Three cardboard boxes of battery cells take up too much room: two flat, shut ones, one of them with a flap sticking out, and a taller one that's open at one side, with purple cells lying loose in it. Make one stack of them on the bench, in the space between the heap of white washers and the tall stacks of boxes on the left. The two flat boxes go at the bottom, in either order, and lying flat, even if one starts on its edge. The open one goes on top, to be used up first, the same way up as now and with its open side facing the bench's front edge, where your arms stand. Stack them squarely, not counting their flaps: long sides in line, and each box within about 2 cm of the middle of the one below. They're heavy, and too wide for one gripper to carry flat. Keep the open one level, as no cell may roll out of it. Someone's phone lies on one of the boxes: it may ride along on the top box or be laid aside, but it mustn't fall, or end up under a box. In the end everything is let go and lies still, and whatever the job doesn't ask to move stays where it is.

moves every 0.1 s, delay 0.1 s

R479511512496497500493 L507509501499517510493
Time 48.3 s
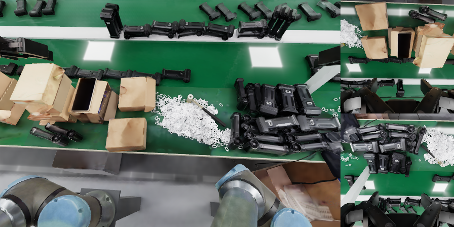C565 R596583321504587548400501506088 L411580330503586552400500504088

R457522524492495501493 L514519501498534519493
R439531534489493500486 L519526501497547526486
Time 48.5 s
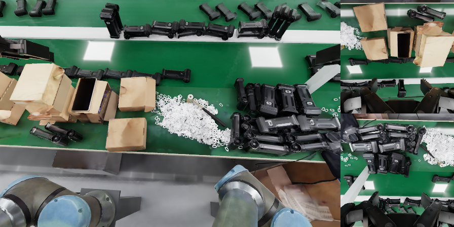C565 R593585323503589546400501504084 L412581330503586551401494515084

R439530533489493500493 L518526501497547525493
R438529534490493499487 L519526502497548525487
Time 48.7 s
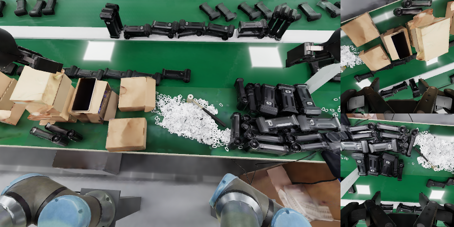C565 R581590329501592540400501500077 L415586330503587548412479543077

R438528533490493499493 L519527501497548524493
R437529533490493499486 L520527501497548523486
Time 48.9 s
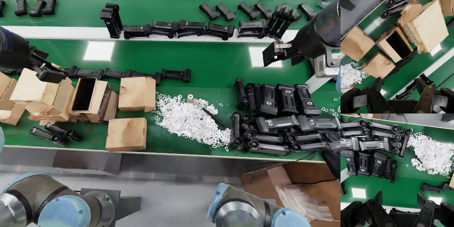C565 R570596335499594534400501495071 L419591331504589545433468568070

R437528533489493499492 L519526501497548523492
R437529534489493499486 L519526502497549522486
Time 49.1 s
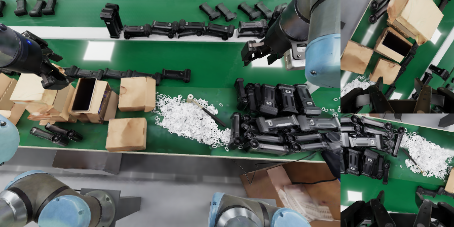C565 R559601340499596528400501491064 L422595331504590542462462584064

R437529533489493499493 L518526502497549522493
R437530532490493499486 L519527501497549521487
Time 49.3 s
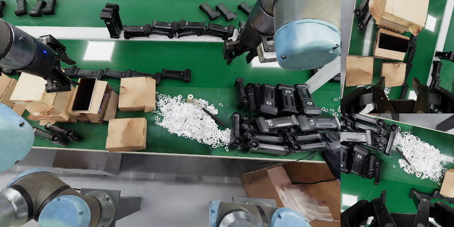C565 R545608348498598519401501485054 L426601331504592539503461592053

R437530532490493499492 L520527501497550520492
R437530533490493499486 L519526501497550519486
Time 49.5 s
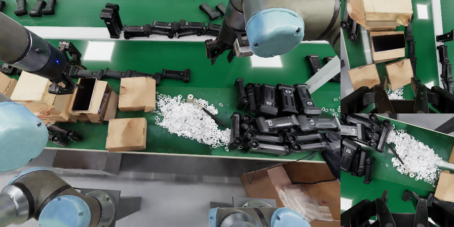C565 R536612352498599514402501482050 L429605331503593536528464589050

R437530533489493500493 L518526501497550519492
R437530533489493500487 L519526501497550518486
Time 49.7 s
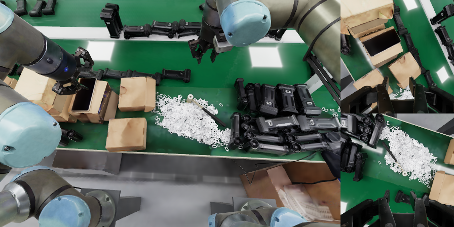C565 R525617358498600508403500478042 L432609332503594533559471576042

R437530533489493500492 L519526502497550518493
R437530533489493499486 L519526502496550517486
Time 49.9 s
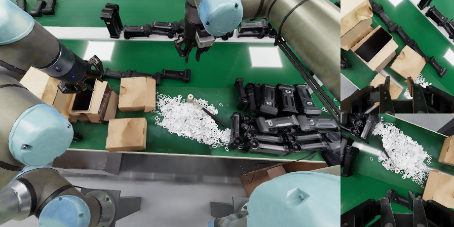C565 R513623364498600501404498474036 L436614332503595531582481554035

R437530533489493499492 L519526501496551517493
R437531532490493499486 L518530501496546515487
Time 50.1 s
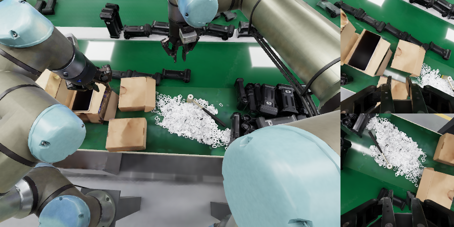C565 R502628370499600494405497470028 L439619332501596528596491525028

R437532532490493500493 L518533501496542513494
R440534528492494500488 L515540503497530509488
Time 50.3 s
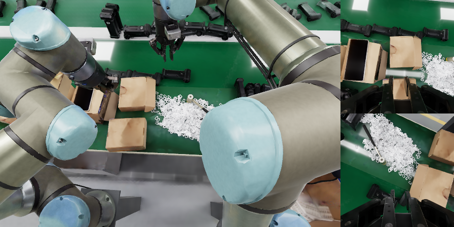C565 R491633376500599487406495466021 L443624332500597525600501496022

R444537524493496500494 L514544504498523507494
R449541518496497499491 L512552503499511503490
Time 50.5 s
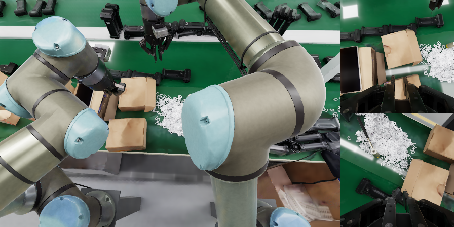C565 R480639381500598482407493463015 L445631333499597523597506478016

R452543516497499500495 L511556503499505502495
R454545513499499500492 L510559503500500500491
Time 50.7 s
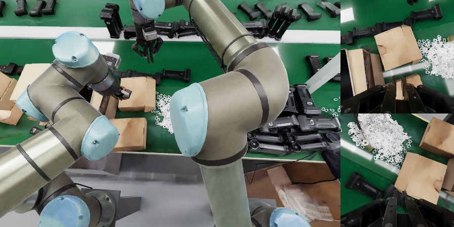C565 R471647384501598480408493461011 L448640334499597523595508471011

R454545513 L511558504
R459541511500500500493 L509552503500500500493
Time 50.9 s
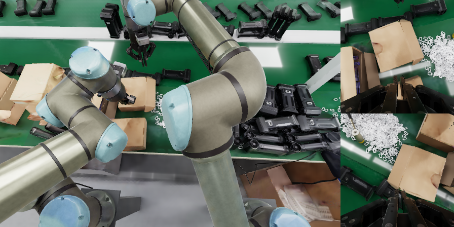C565 R463655386501598479408492461006 L449651334499597522595508471006

R464536510 L507546502
R475526506 L504533501
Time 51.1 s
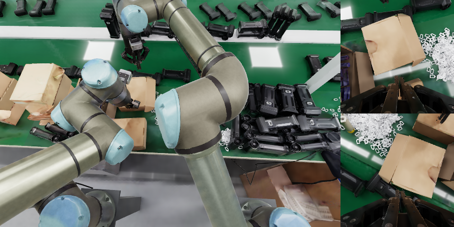C565 R456662388501598479408492461003 L451660335499597522595508471003

R481520504 L503524500
R491509501 L501511500
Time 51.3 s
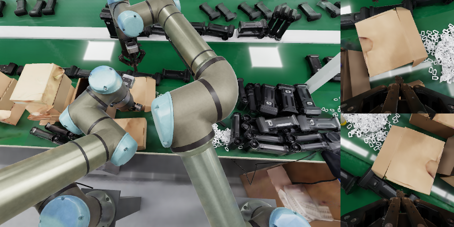C565 R451666389501598479408492462001 L452666335499597522595508471001

R496504500 L501505500
hold
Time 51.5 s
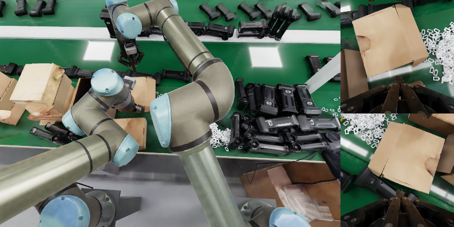C565 R450668390501598479408492462001 L452668335499597522595508471001

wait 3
R497507499 L499506505
R496513499 L498512509
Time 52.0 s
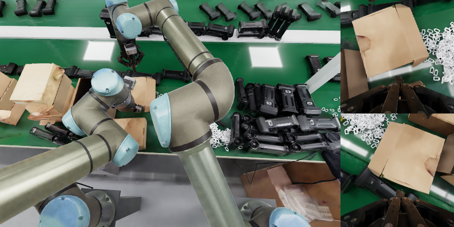C565 R450668390501598479408492462001 L452668335499597522595508471001

R496519497 L497517510
R499520495 L499518507
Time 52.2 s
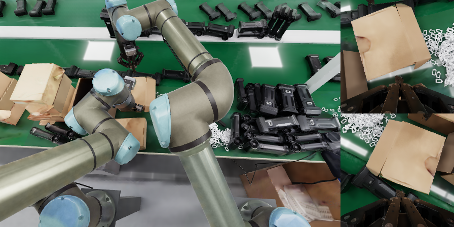C565 R449670390501598479408492461001 L452671337499597522595508471001

R500519494 L499517505
R500514496 L499517503
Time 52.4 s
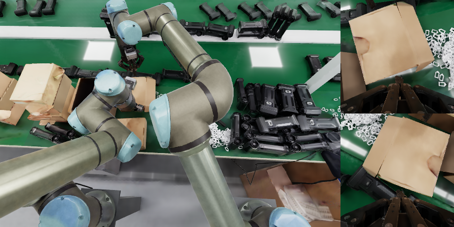C565 R449675388501598479408492462001 L452674338499597522595508471001

R499509496 L499512503
R500506496 L499508503
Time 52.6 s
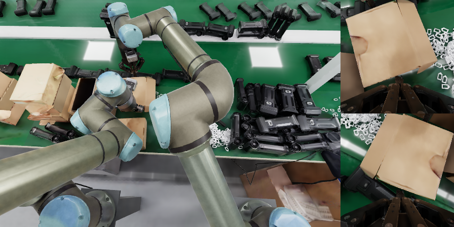C565 R449678388501598479408492462001 L452677339499597522595508471001

R500501495 L499503504
R500499495 L500500506
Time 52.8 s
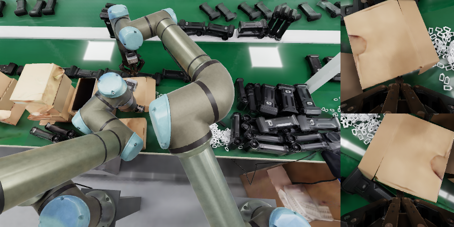C565 R449679387501598479408492462001 L451678340499598522595508471001

R499499494 L500499506
R498499494 L500498505
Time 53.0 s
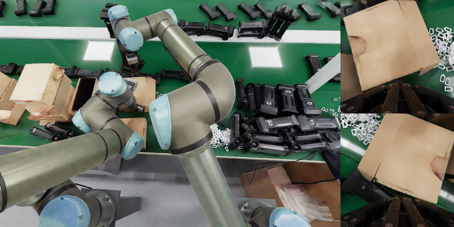C565 R449679386501598479408492462001 L451678340499598522595508471001

R498499495 L500497504
R498499495 L500497504
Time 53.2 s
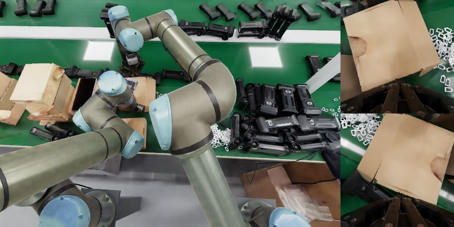C565 R449679386501598479408492462001 L451678340499598522595508471001

R498499496 L501497504
R498499496 L501498503
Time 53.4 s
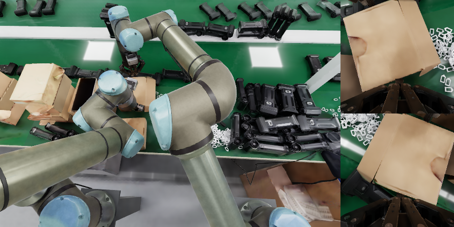C565 R449679386501598479408492462001 L451678340498598521595508470001

R498499496 L501498503
R498499496 L501498503
R498499496 L500497504
R498499496 L500497504
R498500496 L500497504
R498500496 L501497503
R498499496 L501497503
R498499496 L501497503
R498499496 L500497504
R498499496 L500497504
R498500496 L500497504
R498499496 L501497504
R498498496 L501497504
R498495497 L501494504
R498493497 L501492505
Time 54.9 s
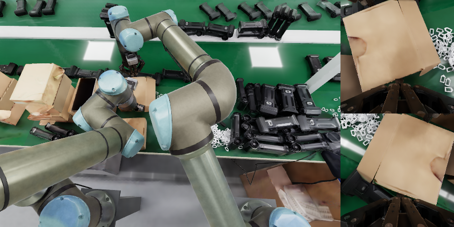C565 R449679386501598479408492462001 L451678340498598521595508470001

R498490497 L502488505
R499489496 L502486504
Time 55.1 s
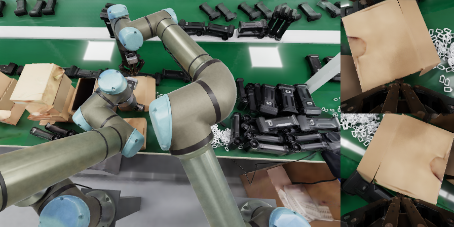C565 R449677386501598479408492462001 L451677341498598521595508470001

R501484495 L504482503
R504481494 L506481502
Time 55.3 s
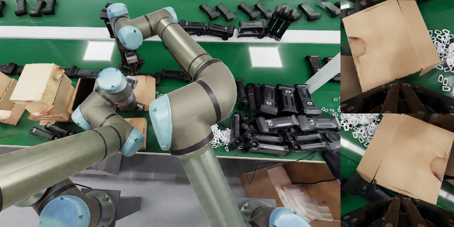C565 R449676386501598479408492462001 L452675341498598521595508470001

R507481493 L509481500
R510484492 L510482499
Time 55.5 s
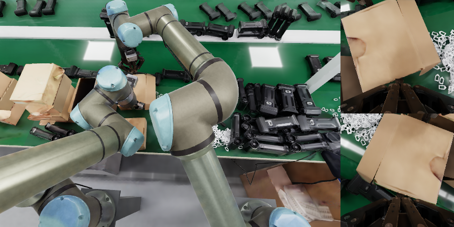C565 R450672386501598479408492462001 L453672340498598521595508470001

R510487492 L511485499
R510489492 L510487500
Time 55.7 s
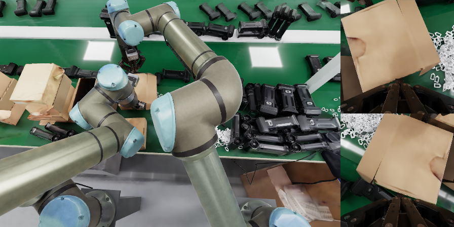C565 R452670385501598479408492462001 L455670339499598521595508470001

R507493493 L508491501
R505494494 L506492502
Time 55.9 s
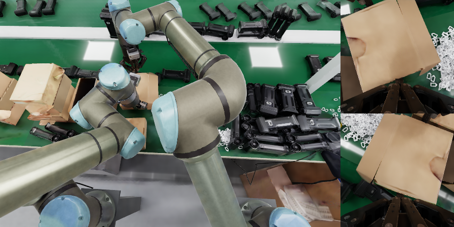C565 R453668384501598479408492462001 L456668338499598521595508470001

R502497496 L503494503
R501497497 L502495504
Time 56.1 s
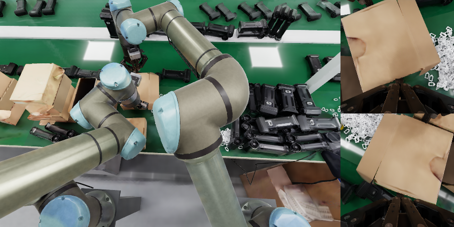C565 R454668383501598479408492462001 L457668338498598521595508470001

R500498497 L501496504
R500499497 L501496504
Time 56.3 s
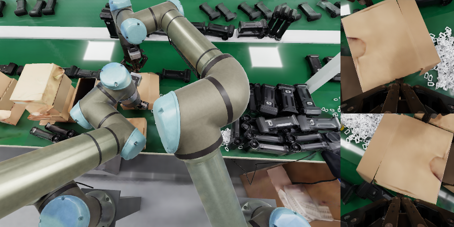C565 R454668383501598479408492462001 L457668338499598521595508470001

R500499497 L500497504
R500499497 L500497504
R500498497 L500497504
R500498497 L500497504
R499498497 L500497504
R499498497 L500497504
R499498497 L500497504
R500498497 L500497504
R500498497 L500497504
R500499497 L499497504502501500498
R501499497500502500499 L498496504502502500498
R504499496500505500499 L496496504502505500498
R506498496499508500499 L494496503501507499498
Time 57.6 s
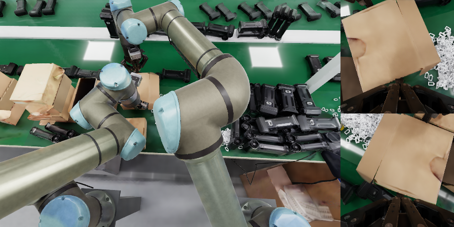C565 R455668384500598480407493463001 L457667338499598521595508469001

R508498495499511500499 L492497503501511499498
R510498495499514500499 L490497503501514499498
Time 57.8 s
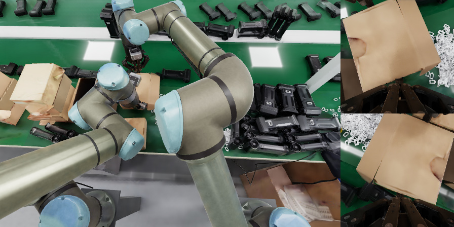C565 R456668383499598480406493468001 L456667338500598521593508464001

R513498493499517500499 L489497504502517499498
R514498493499519500499 L488496505502519499498
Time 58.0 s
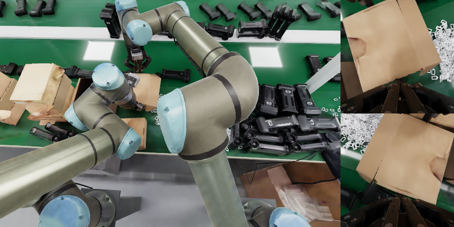C565 R459668383498598480403493477001 L454668338502598521589508455001

R514497491499520500499 L488495506502519499498
R514497491499520500499 L488494507501520499498
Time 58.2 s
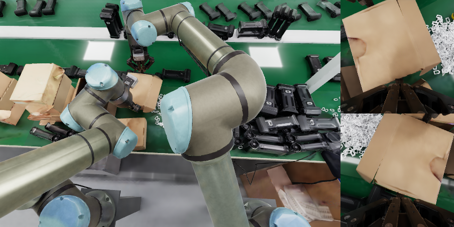C565 R462668382496598480401493489001 L451668338505598521583508445001

R513496489499519501499 L489494508501520499498
R513496489499519501499 L489494509501520499498
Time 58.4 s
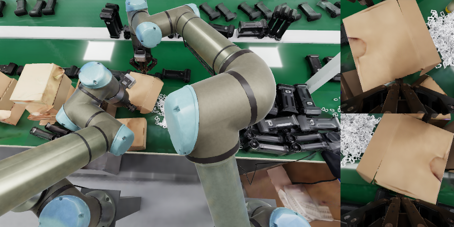C565 R464668381493598481400493501001 L449667338507598519576507435001

R513494488500520501499 L490493511502520499498
R512494488500520500499 L491492512502520499498
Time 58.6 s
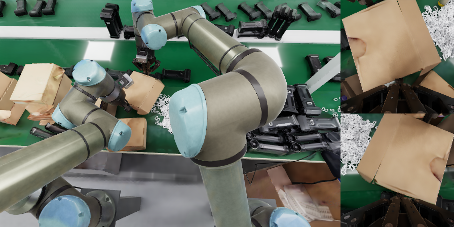C565 R467667380491598482401493514001 L446667339510598518567507426001

R511494486500520501499 L492492512502520499498
R510494486499520501499 L492492512501520499498
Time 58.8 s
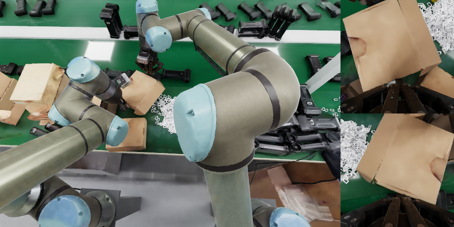C565 R471666378489598484405494529001 L444666341513598517554507416001

R508494483499520501499 L492493512501520499498
R507493483499520501499 L492492512501520499498
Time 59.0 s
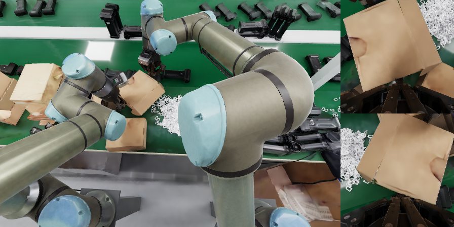C565 R473666376487598485408493538001 L442665342514598515546507412001

R505493480500520501499 L493493510501520499498
R504493478500520501499 L493492509501521499498
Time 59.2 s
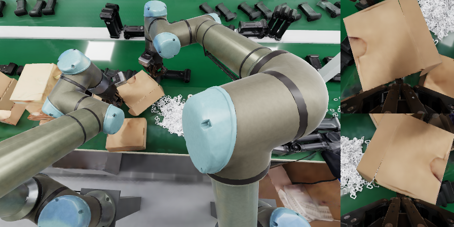C565 R475665373485598487413494550001 L440665344516598513535507407001

R503494476500520501499 L494493507501521498498
R502494475500519501499 L495493507501521498498
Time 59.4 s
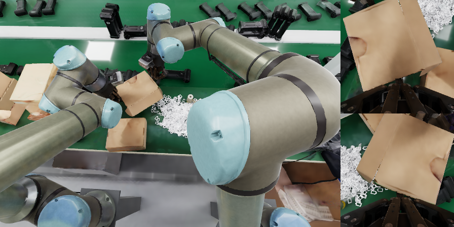C565 R477664370484598489421494560001 L438664345517598511523507403001

R501494474500519502499 L496494506501520498498
R500493473500519501499 L497494506501520499498
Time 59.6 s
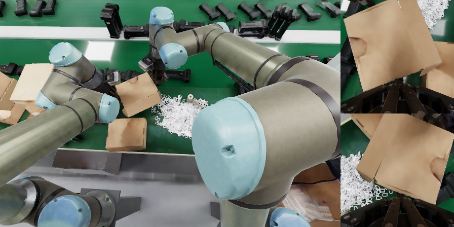C565 R478664366482598491429494570001 L437663346519598509510507401001

R499494473500520502499 L498495507501520499498
R498494475500520501499 L499495508501520499498
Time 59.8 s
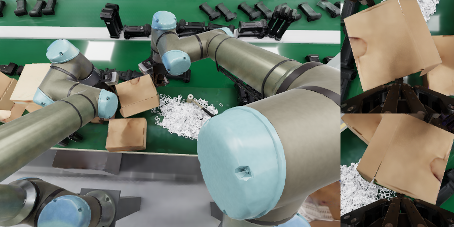C565 R479663361481598493438494578001 L435663346520598507498507400001

R497495478500518501499 L500496509500519499498
R495495481500516501499 L501497508500517499498
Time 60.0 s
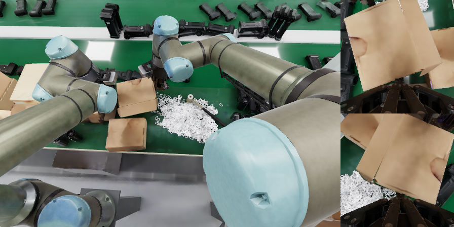C565 R479663357481598496449494585001 L434663348521598504485507401001

R495496486501512501499 L503498508500514498498
R495497489501510501499 L504498507501511498498
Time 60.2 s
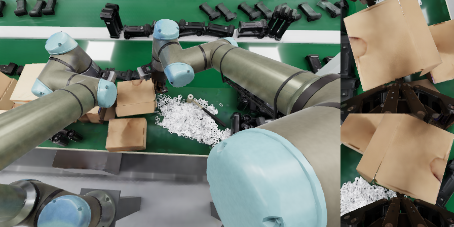C565 R480663353480598497457494590001 L434662349521598502476507403001

R495496493501506501499 L504498506500507498498
R495496495500505501499 L505497504500505499498
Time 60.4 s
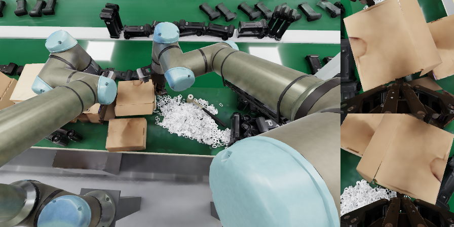C565 R480663352480598499463494593001 L434663350521598501470507405001

R494496498 L505498502500503499498
R495497499 L505498501
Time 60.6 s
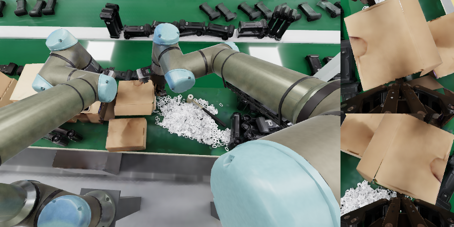C565 R480662351480598499465494594001 L434662351521598500467507406001

R495497499 L505498501
R495497499 L505498501
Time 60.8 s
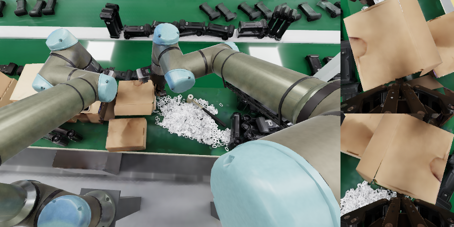C565 R480662351481598499466494594001 L434662351521598500467507406001

R494496500 L505498501
R494496500 L505498501
R494496500 L505498501
R495496500 L505498501
R495496500 L505498501
R495496500 L505498501
R495496500 L505498501
R495496500 L505498501
R495496500 L505498501
R495496498 L504498499
R495496497 L504497497
R495496491 L503497491
R495495487 L503496487
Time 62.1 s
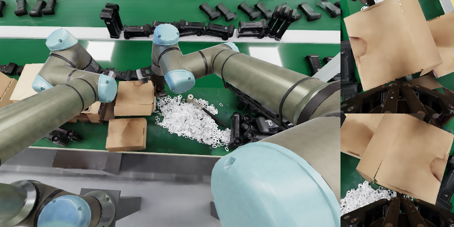C565 R480662350481598499466494594001 L433662350521598500467507406001

R494495480 L503497480
R494495478 L503497478
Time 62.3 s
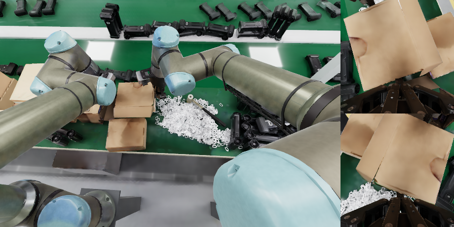C565 R479662347481598499466494594001 L433662347521598500466507406001

R493497471 L501498471
R492496468 L500498468
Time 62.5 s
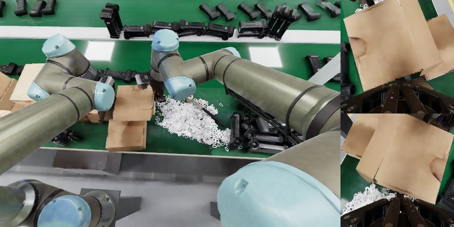C565 R479662343481598499466494594001 L433662343521598500466507406001

R490497461501499502499 L498498461
R489496458 L497498458501499498498
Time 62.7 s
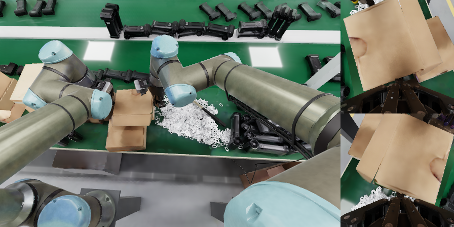C565 R478662337480598499466494594001 L432662336521598500466507406001

R488497457 L495498457
R487496459 L495498458
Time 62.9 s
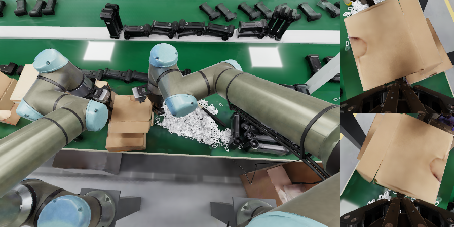C565 R477662329480598499465494594001 L431662329522598500467507406001

R487497464 L495497464
R487497468 L494498467
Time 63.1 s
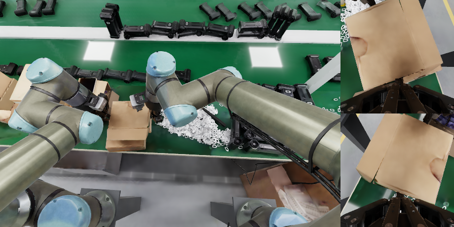C565 R476662322480598499465494594001 L430662321522598501468508406001

R487497475501499501499 L494498474
R487497478 L494499477
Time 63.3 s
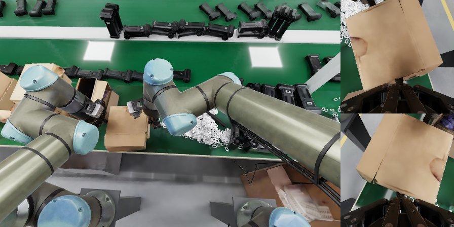C565 R474662316480598499465494594001 L428662316522598501468508406001

R487498485 L495500484
R487499488 L495501488
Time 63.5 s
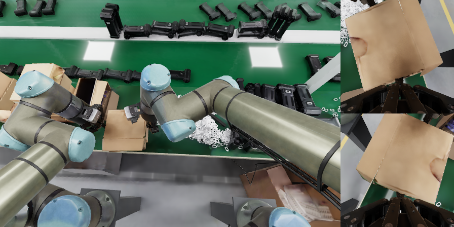C565 R472662312480598499465494593001 L426662312522598501468508406001

R489500494 L496501494
R489501497 L497501497
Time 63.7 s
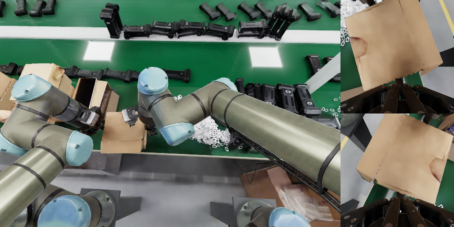C565 R471662310480598499465493593001 L425662310522598501468508406001

R491501500 L499502499
R492501501 L500503499
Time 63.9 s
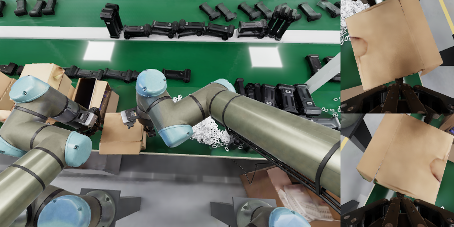C565 R470663310480598499465494593001 L424663309522598501468508406001

R494499502
R494499502 L502500500
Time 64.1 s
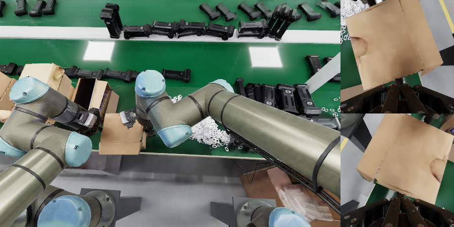C565 R469664310480598499465494593001 L423663309522598501468508406001

R495500502 L502502500
R496502502 L502504500
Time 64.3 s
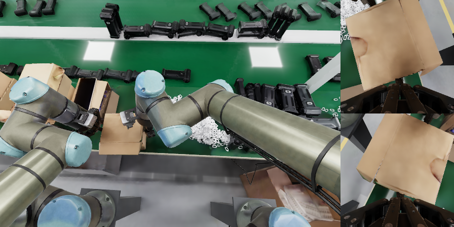C565 R469664310480598499465494593001 L423664309522598501468508406001

R497502501 L502505500
R499503500 L502503499
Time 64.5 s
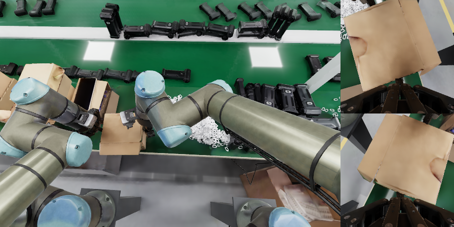C565 R469664310480598499465493593001 L423665309522598501468508406001

R503502500 L498501499
R506501500 L494501498
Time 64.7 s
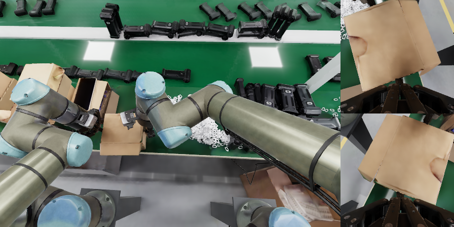C565 R469665310480598500465493593001 L423665309522598501468508406001

R508498500 L492499499
R508496501 L492497499
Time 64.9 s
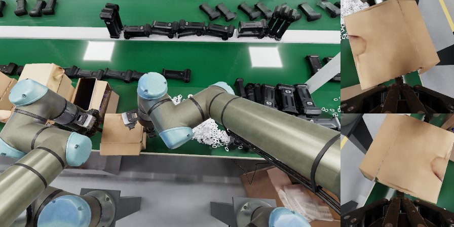C565 R470665310479598500465493593001 L422665309523597501467508406001

R505497500 L496497500
R502499500 L498498499
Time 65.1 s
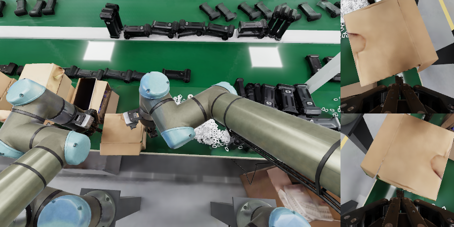C565 R471665310479598500465493593001 L421665309523597501467508406001

hold
hold
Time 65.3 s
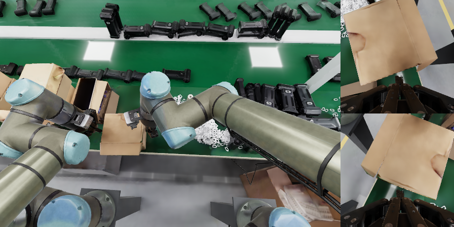C565 R472665310479598500465493593001 L420664309523597501467508406001

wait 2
R503490502499501500499 L500489500
R505481503 L499479500
R506473505488504501499 L498471500
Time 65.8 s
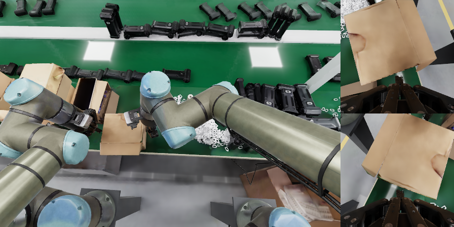C565 R472663310479598499465494593001 L420663309523597501467508406001

R505474505479507502499 L497472499
R501473510465513506499 L497471499
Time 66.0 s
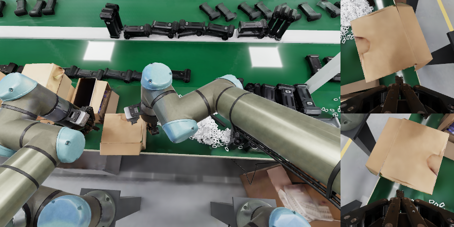C565 R473658310479597492467500595001 L420657309523597501467508406001

R498475512458516509499 L497470500
R492475520454521514514 L495469502500499501514
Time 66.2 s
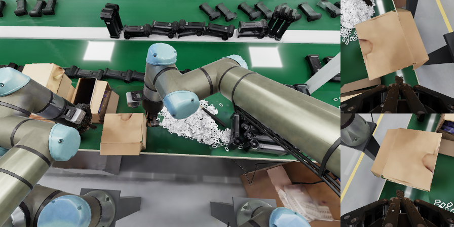C565 R473653312474593473475521595001 L419652309523597501467508406001

R489476523455523515500 L494468504501498502506
R486476527458526516505 L492467507501498503517
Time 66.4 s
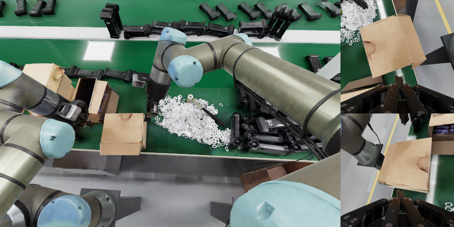C565 R472649315461579452484546587008 L419646309522597501468508406008

R485476528461526516493 L492466508502497503505
R482479528465528516495 L491465510502497503522
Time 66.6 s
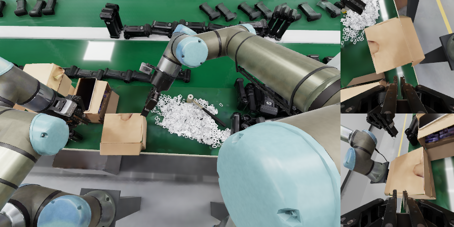C565 R469644320446559441492567574011 L417640310521598502469508405012

R480482528467528515500 L490465510502497504515
R476489526469528513506 L490464510502497504522
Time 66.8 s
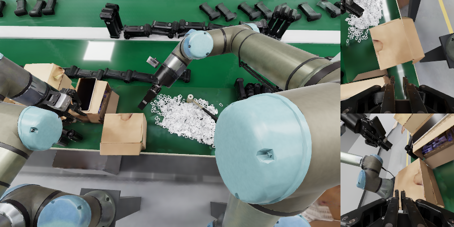C565 R466640325430540441496581559008 L416634312519598504471509405024

R473494525471527512500 L491465510502497504512
R470499523475526510506 L491465510502497503522
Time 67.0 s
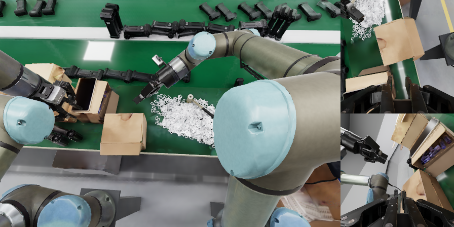C565 R461638329418523448498591542011 L414627314516599505472510404036

R468501523477526508500 L490465511502497503513
R467503522480524505505 L490465510501496503523
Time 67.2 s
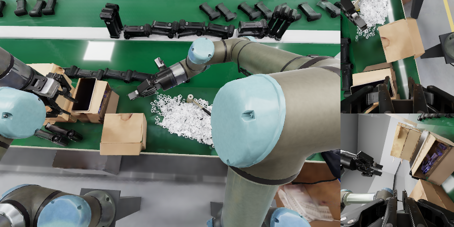C565 R454637335407508463498597525016 L412619316514599507474511404050

R467504521482524504500 L491465510502496504515
R467504521485523502506 L491465510502497504522
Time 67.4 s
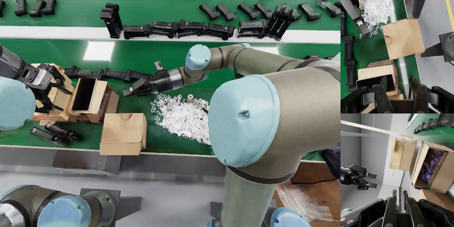C565 R450638338404503473499599516017 L411614317512599508476511404059

R467504521487523501500 L490465510502497504512
R470503520492521500505 L491469509501497503520
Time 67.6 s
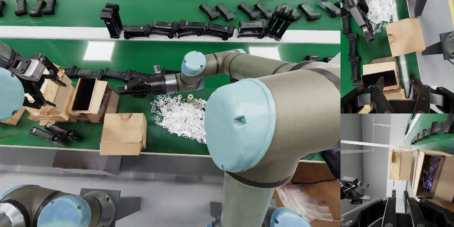C565 R444638341401500488499600507020 L409608319509599510477512403070

R475503517494519500500 L492472508501497503509
R482500512498514500500 L495481506501498502512
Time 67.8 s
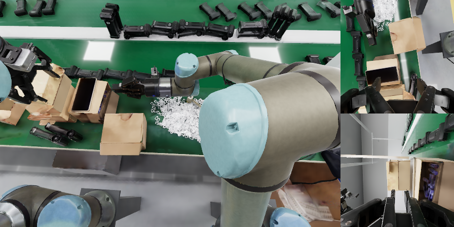C565 R438639345400500501500600501022 L407602321507599511479512403080

R487501508499509499500 L496486505
R494500503500504500500 L498495502
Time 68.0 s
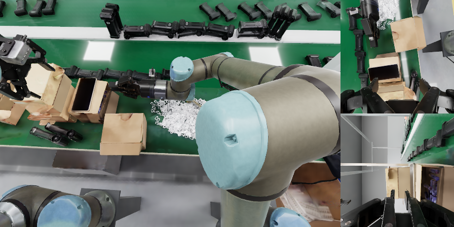C565 R435639347400500510500600500023 L407599322506599511480512403086

R497500501 L499498501
hold
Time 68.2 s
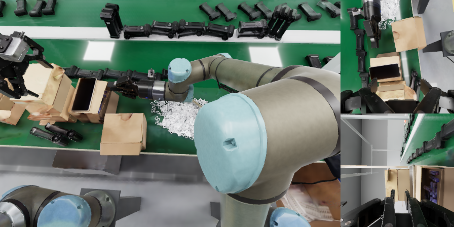C565 R434640348401500512500600500023 L406598322506599512480513403088

hold
hold
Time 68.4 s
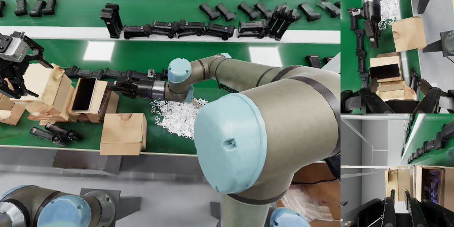C565 R434639348401500512500600500023 L406598322506599512480512403088

R497514501500495500500
R495529502500491500500
R492537503500490500500
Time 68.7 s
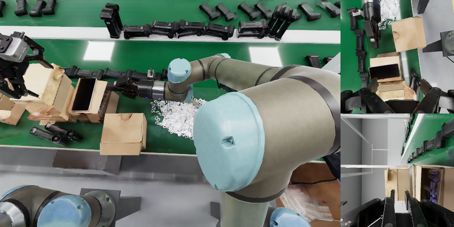C565 R433642348400500509500600500023 L406598322506599511480512403088

R492534503500492500500
R489526502500494500500
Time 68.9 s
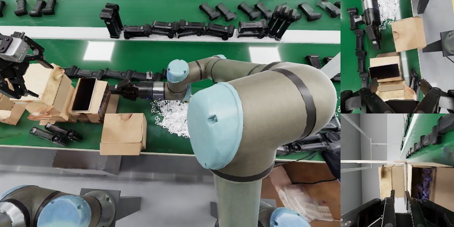C565 R432648348400500503500600500023 L406598322506599511480512403088

R487521501500495500500
R484512500
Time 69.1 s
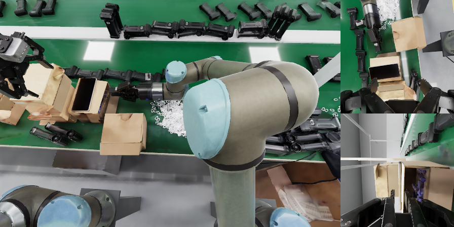C565 R430653349400500499500600500023 L406598322506599511480512403088

R483507500
R481503500
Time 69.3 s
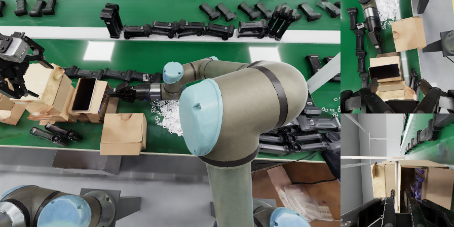C565 R427655349400500498500600500023 L406598322506599511480512403088

R481502500
R481501500
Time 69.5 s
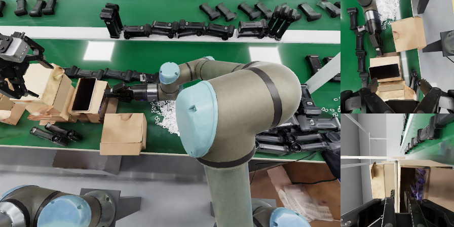C565 R424655348400500498500600500023 L406598322506599511480512403088

R481501500
R483501501500500500495
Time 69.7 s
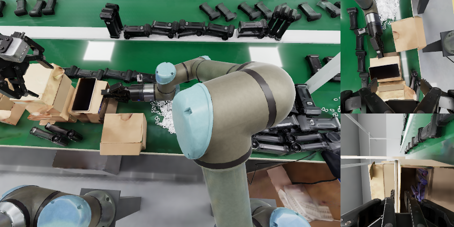C565 R420655348400500498500600500023 L406598322506599511480512403088

R485502500500500500495
R490501500500500500493
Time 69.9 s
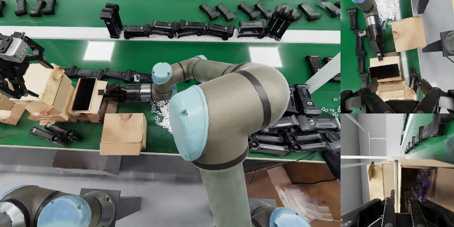C565 R417655348400500498500600500021 L406598322506599511480512403088

R493501500
R497501501
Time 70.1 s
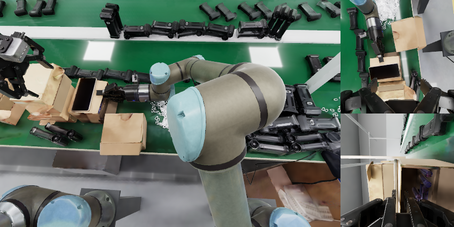C565 R416655348400500498500600500017 L406598322506599511480512403088

R499502501
hold
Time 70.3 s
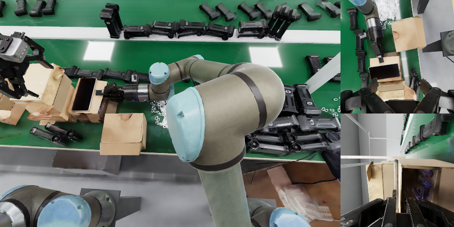C565 R415655348400500498500600500016 L406598322506599511480512403088

hold
hold
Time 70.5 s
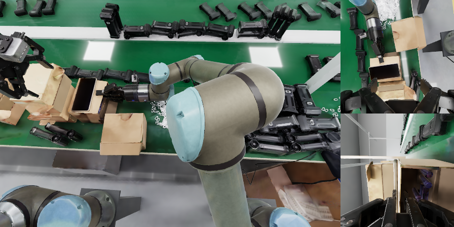C565 R415655348400500498500600500016 L406598322506599511480512403088

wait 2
R494499500
R489499499
R485499499
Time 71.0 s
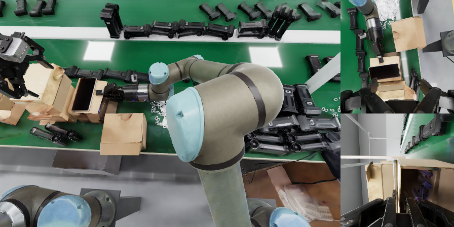C565 R414655349400500498500600500016 L406598322506599511480512403088

R486500499
R487500499
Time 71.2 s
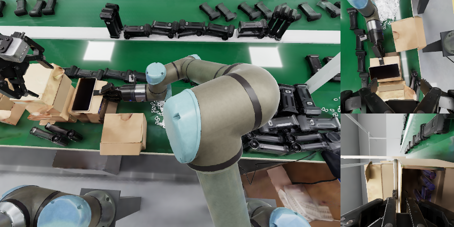C565 R412655348400500498500600500016 L406598322506599511480512403088

R487500499
R488500499
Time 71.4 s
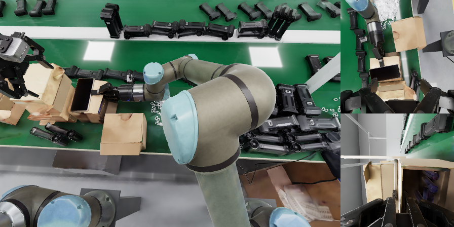C565 R409655348400500498500600500016 L406598322506599511480512403088

R489500499
R492500499
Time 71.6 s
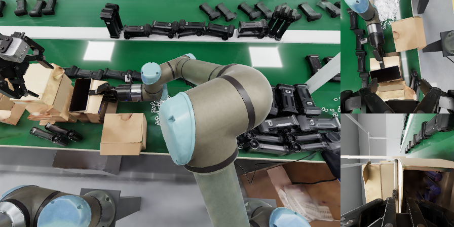C565 R407655348400500498500600500016 L406598322506599511480512403088

R493500499
R496500500
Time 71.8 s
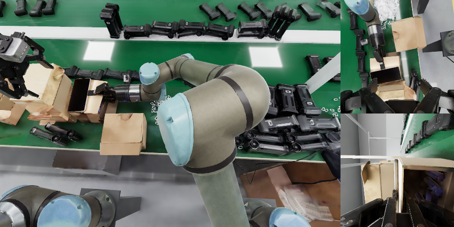C565 R406655348400500498500600500016 L406598322506599511480512403088

R498501499
hold
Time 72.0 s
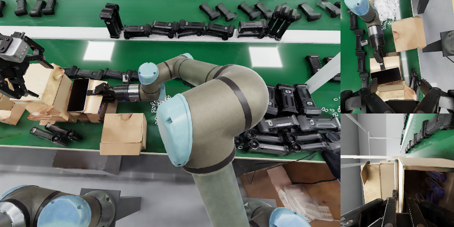C565 R405655348400500498500600500016 L406598322506599511480512403088

R501501499
R501501499500500500484
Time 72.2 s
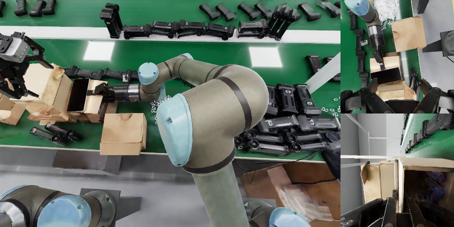C565 R405655348400500498500600500016 L406598322506599511480512403088

R501501499500500500484
R500500500500500500485
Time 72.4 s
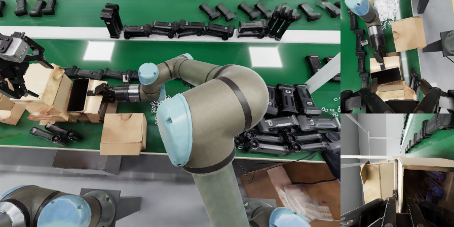C565 R406655348400500498500600500011 L406598322506599511480512403088

R500500500500500500495
R500500500500500500495
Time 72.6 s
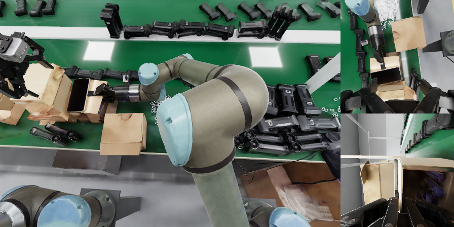C565 R406655348400500498500600500006 L406598322506599511480512403088

R500500500500500500495
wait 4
R500499500
hold
R500498500
R500497500
R500494501
R500491502
R501488504
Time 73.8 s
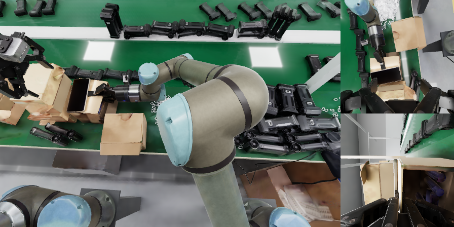C565 R406655348400500498500600499006 L406598322506599511480512403088

R501486506
R501488505
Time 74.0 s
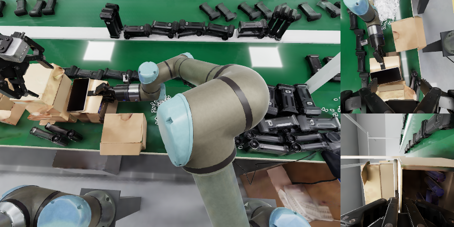C565 R406654348400500498500600499006 L406598322506599511480512403088

R500492503
R500494501
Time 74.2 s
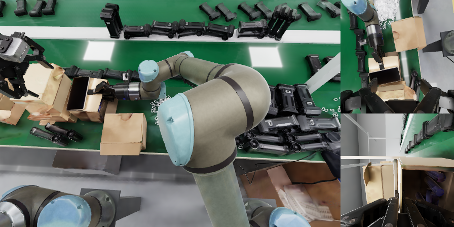C565 R406653349400500498500600499006 L406598322506599511480512403088

R500494501
R500494501
R500494501
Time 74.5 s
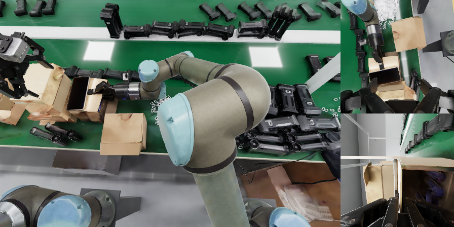C565 R406653349400500498500600499006 L406598322506599511480512403088

R500495501
R500498501
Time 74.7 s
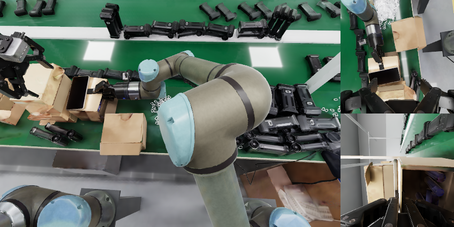C565 R406652349400500498500600500006 L406598322506599511480512403088

hold
hold
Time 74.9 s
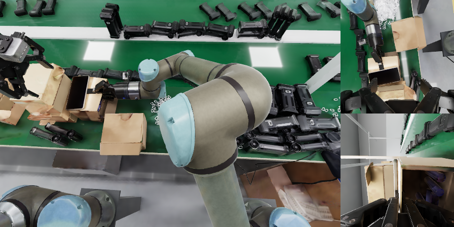C565 R406652349400500498500600500006 L406598322506599511480512403088

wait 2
R501497501
R502495502
R505488504
R508483505
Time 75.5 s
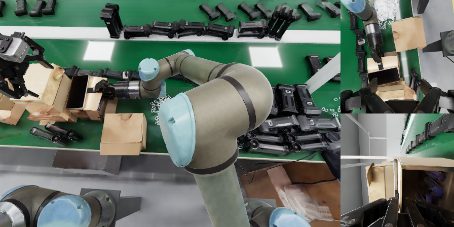C565 R407651350400500498500600500006 L406598322506599511480512403088

R513475507500501500494
R516471508
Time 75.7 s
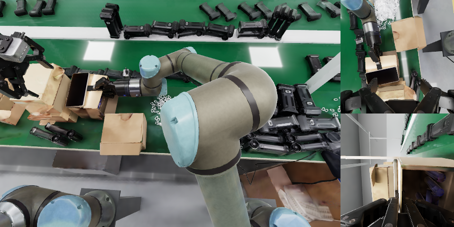C565 R409646351400500498500600500006 L406598322506599511480512403088

R521468508500504500494
R524469506499506500494
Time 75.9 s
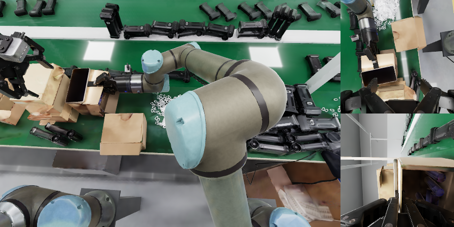C565 R411642353400500499500600500006 L406598322506599511480512403088

R528470503499510500494
R530470502499512500494
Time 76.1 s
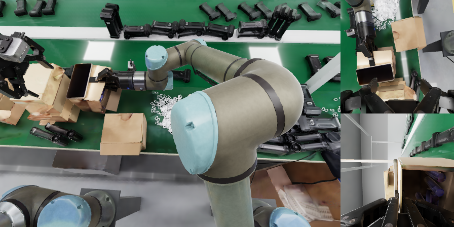C565 R416636354400500503500600500006 L406598322506599511480512403088

R531475496500516499494
R530479493500518499494
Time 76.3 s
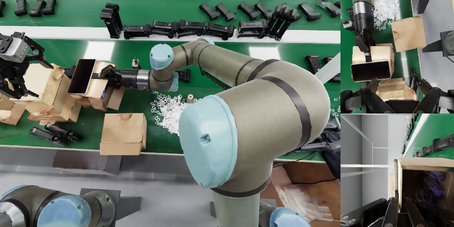C565 R422629354401500514500600500006 L406598322506599511480512403088

R528489486500520500494
R526493484500521500494
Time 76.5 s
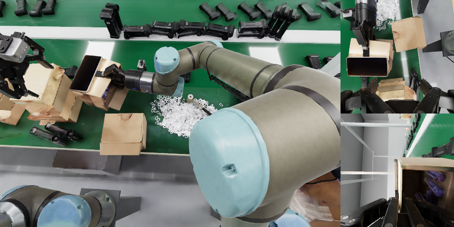C565 R428626353403500526500600500006 L406598322506599511480512403088

R523498479500522500494
R521499479500523500494
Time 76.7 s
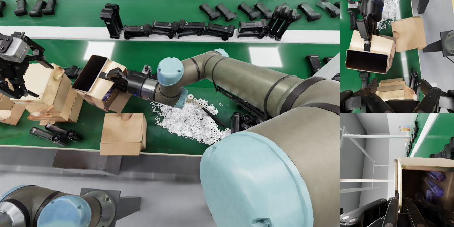C565 R431626350407500536500600500006 L406598322506599511480512403088

R518500475500522500494
R517500475500522500494
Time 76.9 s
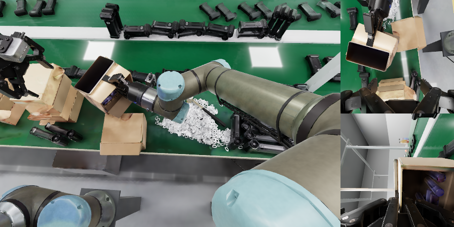C565 R435626346413500549500600500006 L406598322506599511480512403088

R515500473500522500494
R514500472500523500494
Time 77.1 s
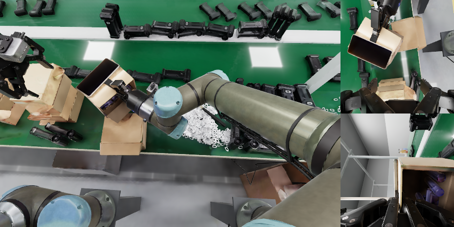C565 R438626342421501561500600499006 L406598322506599511480512403088

R511500471500522500494
R510500471500522500494
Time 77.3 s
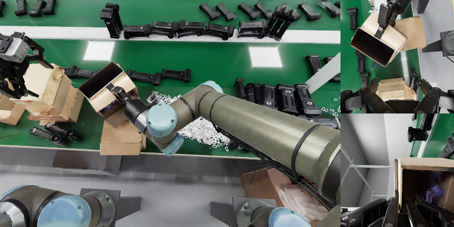C565 R441626337430501572500600499006 L406598322506599511480512403088

R509501470501522500494
R509500470501522500494
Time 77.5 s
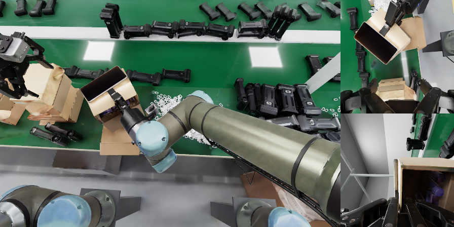C565 R443626332441501581500600499006 L406598322506599511480512403088

R507501470500522500494
R505502471500522500494
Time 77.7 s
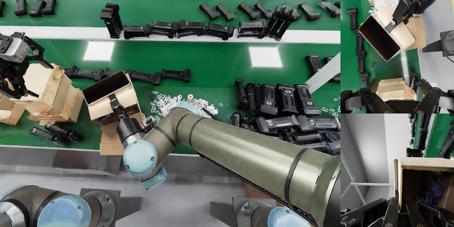C565 R445625327453500588500600500006 L406598322506599511480512403088

R504502471500520500494
R504502473500518500494
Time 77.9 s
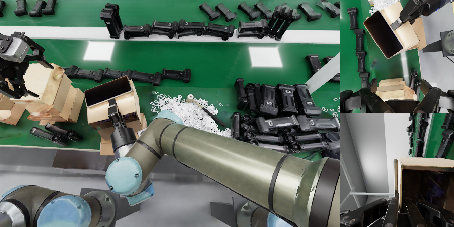C565 R446625321465500594500600500006 L406598322506599511480512403088

R502502478500514500494
R501503481500512500494
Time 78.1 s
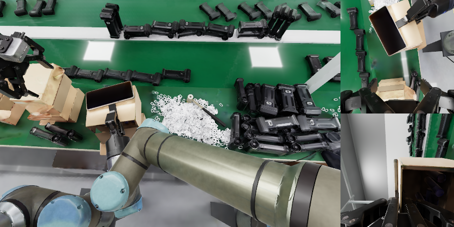C565 R447625316478500598499600500006 L406598322506599511480512403088

R501505486500508499494
R500506488500506500494
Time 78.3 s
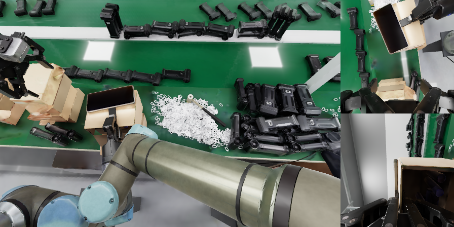C565 R447625314483500598499600500006 L406598322506599511480512403088

R500508493499503499494
R499509495
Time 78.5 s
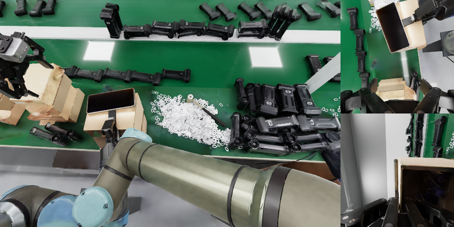C565 R447626312486500599500600500006 L406598322506599511480512403088

R499508498
R499508498
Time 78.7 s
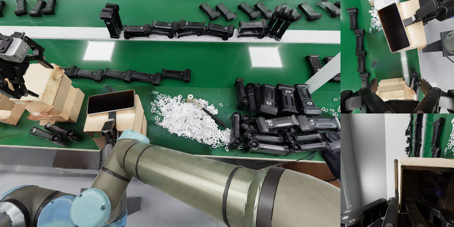C565 R447627311487500599500600500006 L406598322506599511480512403088

R500507499
R500507499
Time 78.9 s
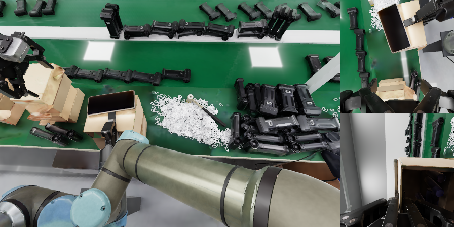C565 R447628311487500599500600500006 L406598322506599511480512403088

R501506499
R501505499
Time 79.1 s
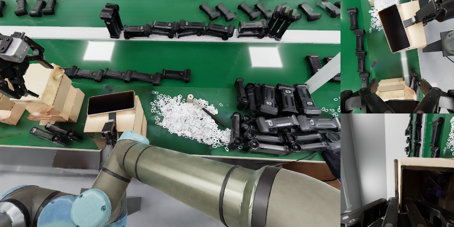C565 R447628311487500599500600500006 L406598322506599511480512403088

R501504499
R500503499
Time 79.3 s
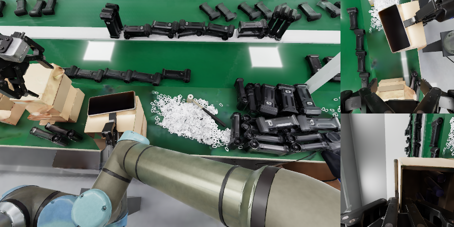C565 R447628311487500599500600500006 L406598322506599511480512403088

R500503499
R500503499
hold
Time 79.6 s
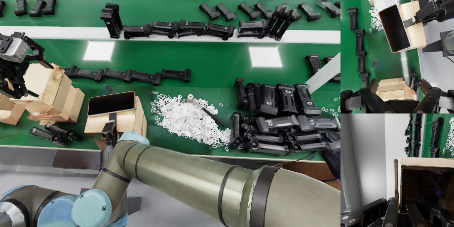C565 R447629311487500599500600500006 L406598322506599511480512403087

hold
hold
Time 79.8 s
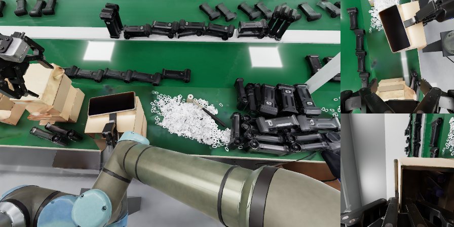C565 R447629311487500599500600500006 L406598322506599511480512403087

hold
hold
R500499500500501500515
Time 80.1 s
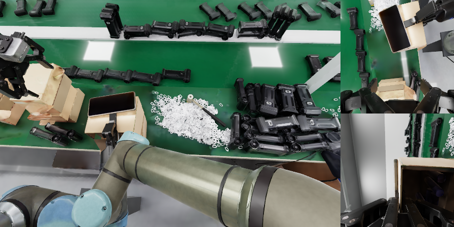C565 R447629311487500599500600500006 L406598322506599511480512403087

R500498500500501500515
R501498490500499500515
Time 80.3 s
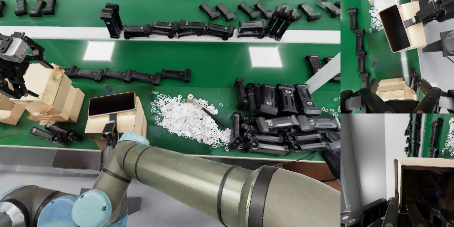C565 R447629311487500599500600500011 L406598322506599511480512403087

R503501479500496499505
R506501470500494500500
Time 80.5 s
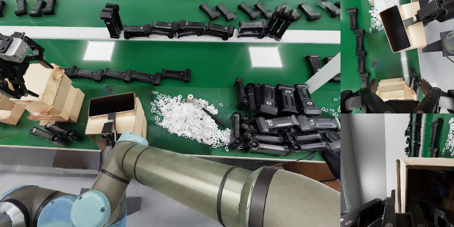C565 R447629309487500599500600500021 L406598322506599511480512403087

R507500469500493500500
R509499468500491500500
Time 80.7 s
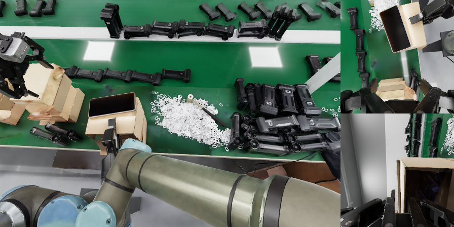C565 R448629304483500599500600500021 L406598322506599511480512403087

R511499467500489499500
R514498469500487499510
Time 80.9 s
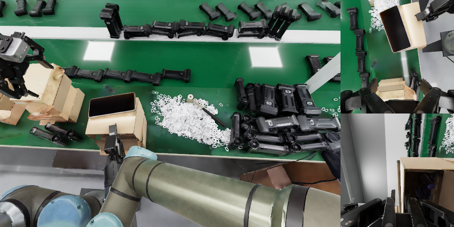C565 R450628298477500597500600500021 L406598322506599511480512403087

R516496471500486500510
R517495475500486500527
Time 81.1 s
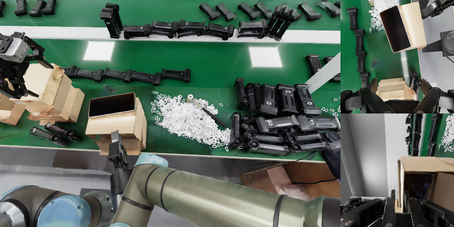C565 R452628292469500595500600500026 L406598322506599511480512403087

R518494479500487500518
R518494484500489499537
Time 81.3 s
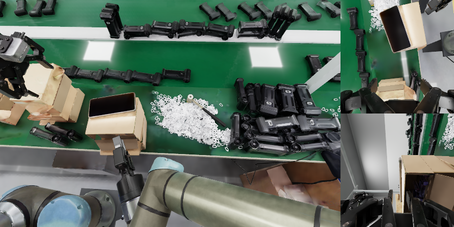C565 R455627288461500592499600500038 L406598322506599511480512403087

R518493485500489499523
R516494487500491499533
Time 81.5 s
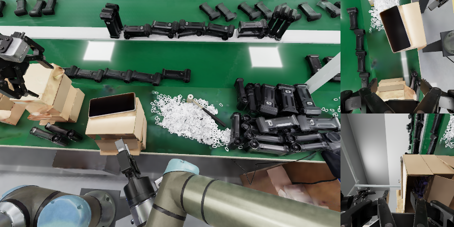C565 R458625285454500589500600500056 L406598322506599511480512403087

R515495488500492500520
R511498492500494500520
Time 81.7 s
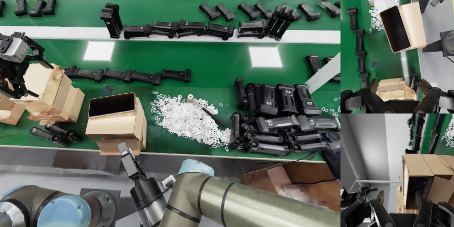C565 R461624282449500586500600500074 L406598322506599511480512403087

R508499495499496499507
R504501498499498499506
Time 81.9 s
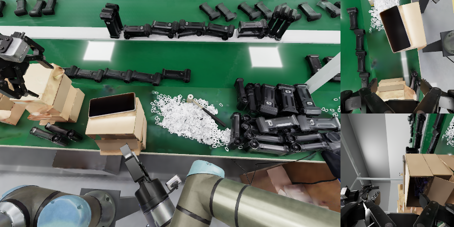C565 R463623281446499584499600500085 L406598322506599511480512403087

R502501499
hold
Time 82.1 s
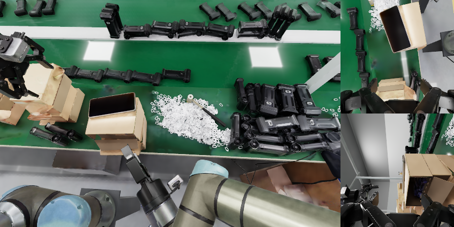C565 R463623281445500584500600500088 L406598322506599511480512403087

hold
hold
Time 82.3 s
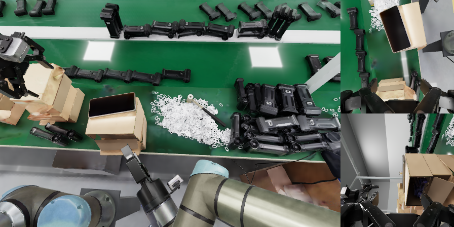C565 R463623281445500584500600500088 L406598322506599511480512403087

hold
hold
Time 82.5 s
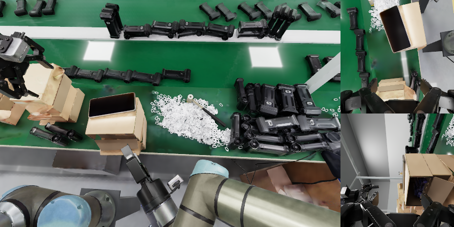C565 R463623281445500584500600500088 L406598322506599511480512403087

hold
hold
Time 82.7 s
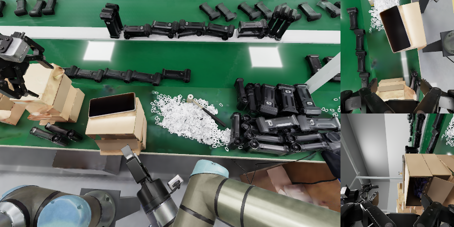C565 R463623281445500584500600500088 L406598322506599511480512403087

hold
hold
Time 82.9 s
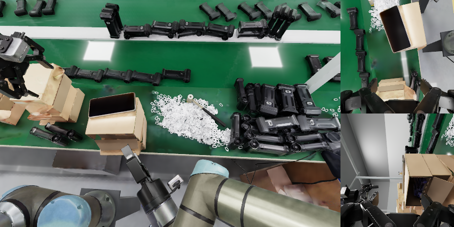C565 R463623281445500584500600500088 L406598322506599511480512403087

hold
hold
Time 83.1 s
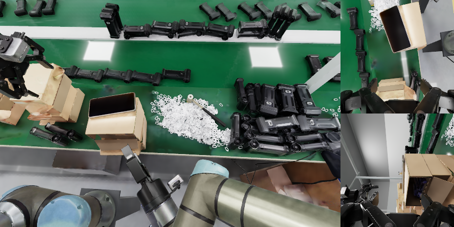C565 R463623281445500584500600500088 L406598322506599511480512403087

hold
hold
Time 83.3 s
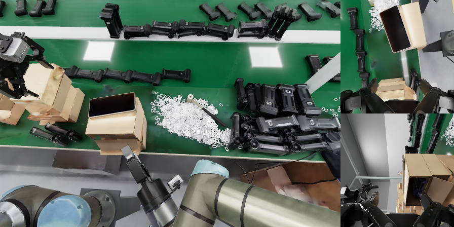C565 R463623281445500584500600500088 L406598322506599511480512403087

done
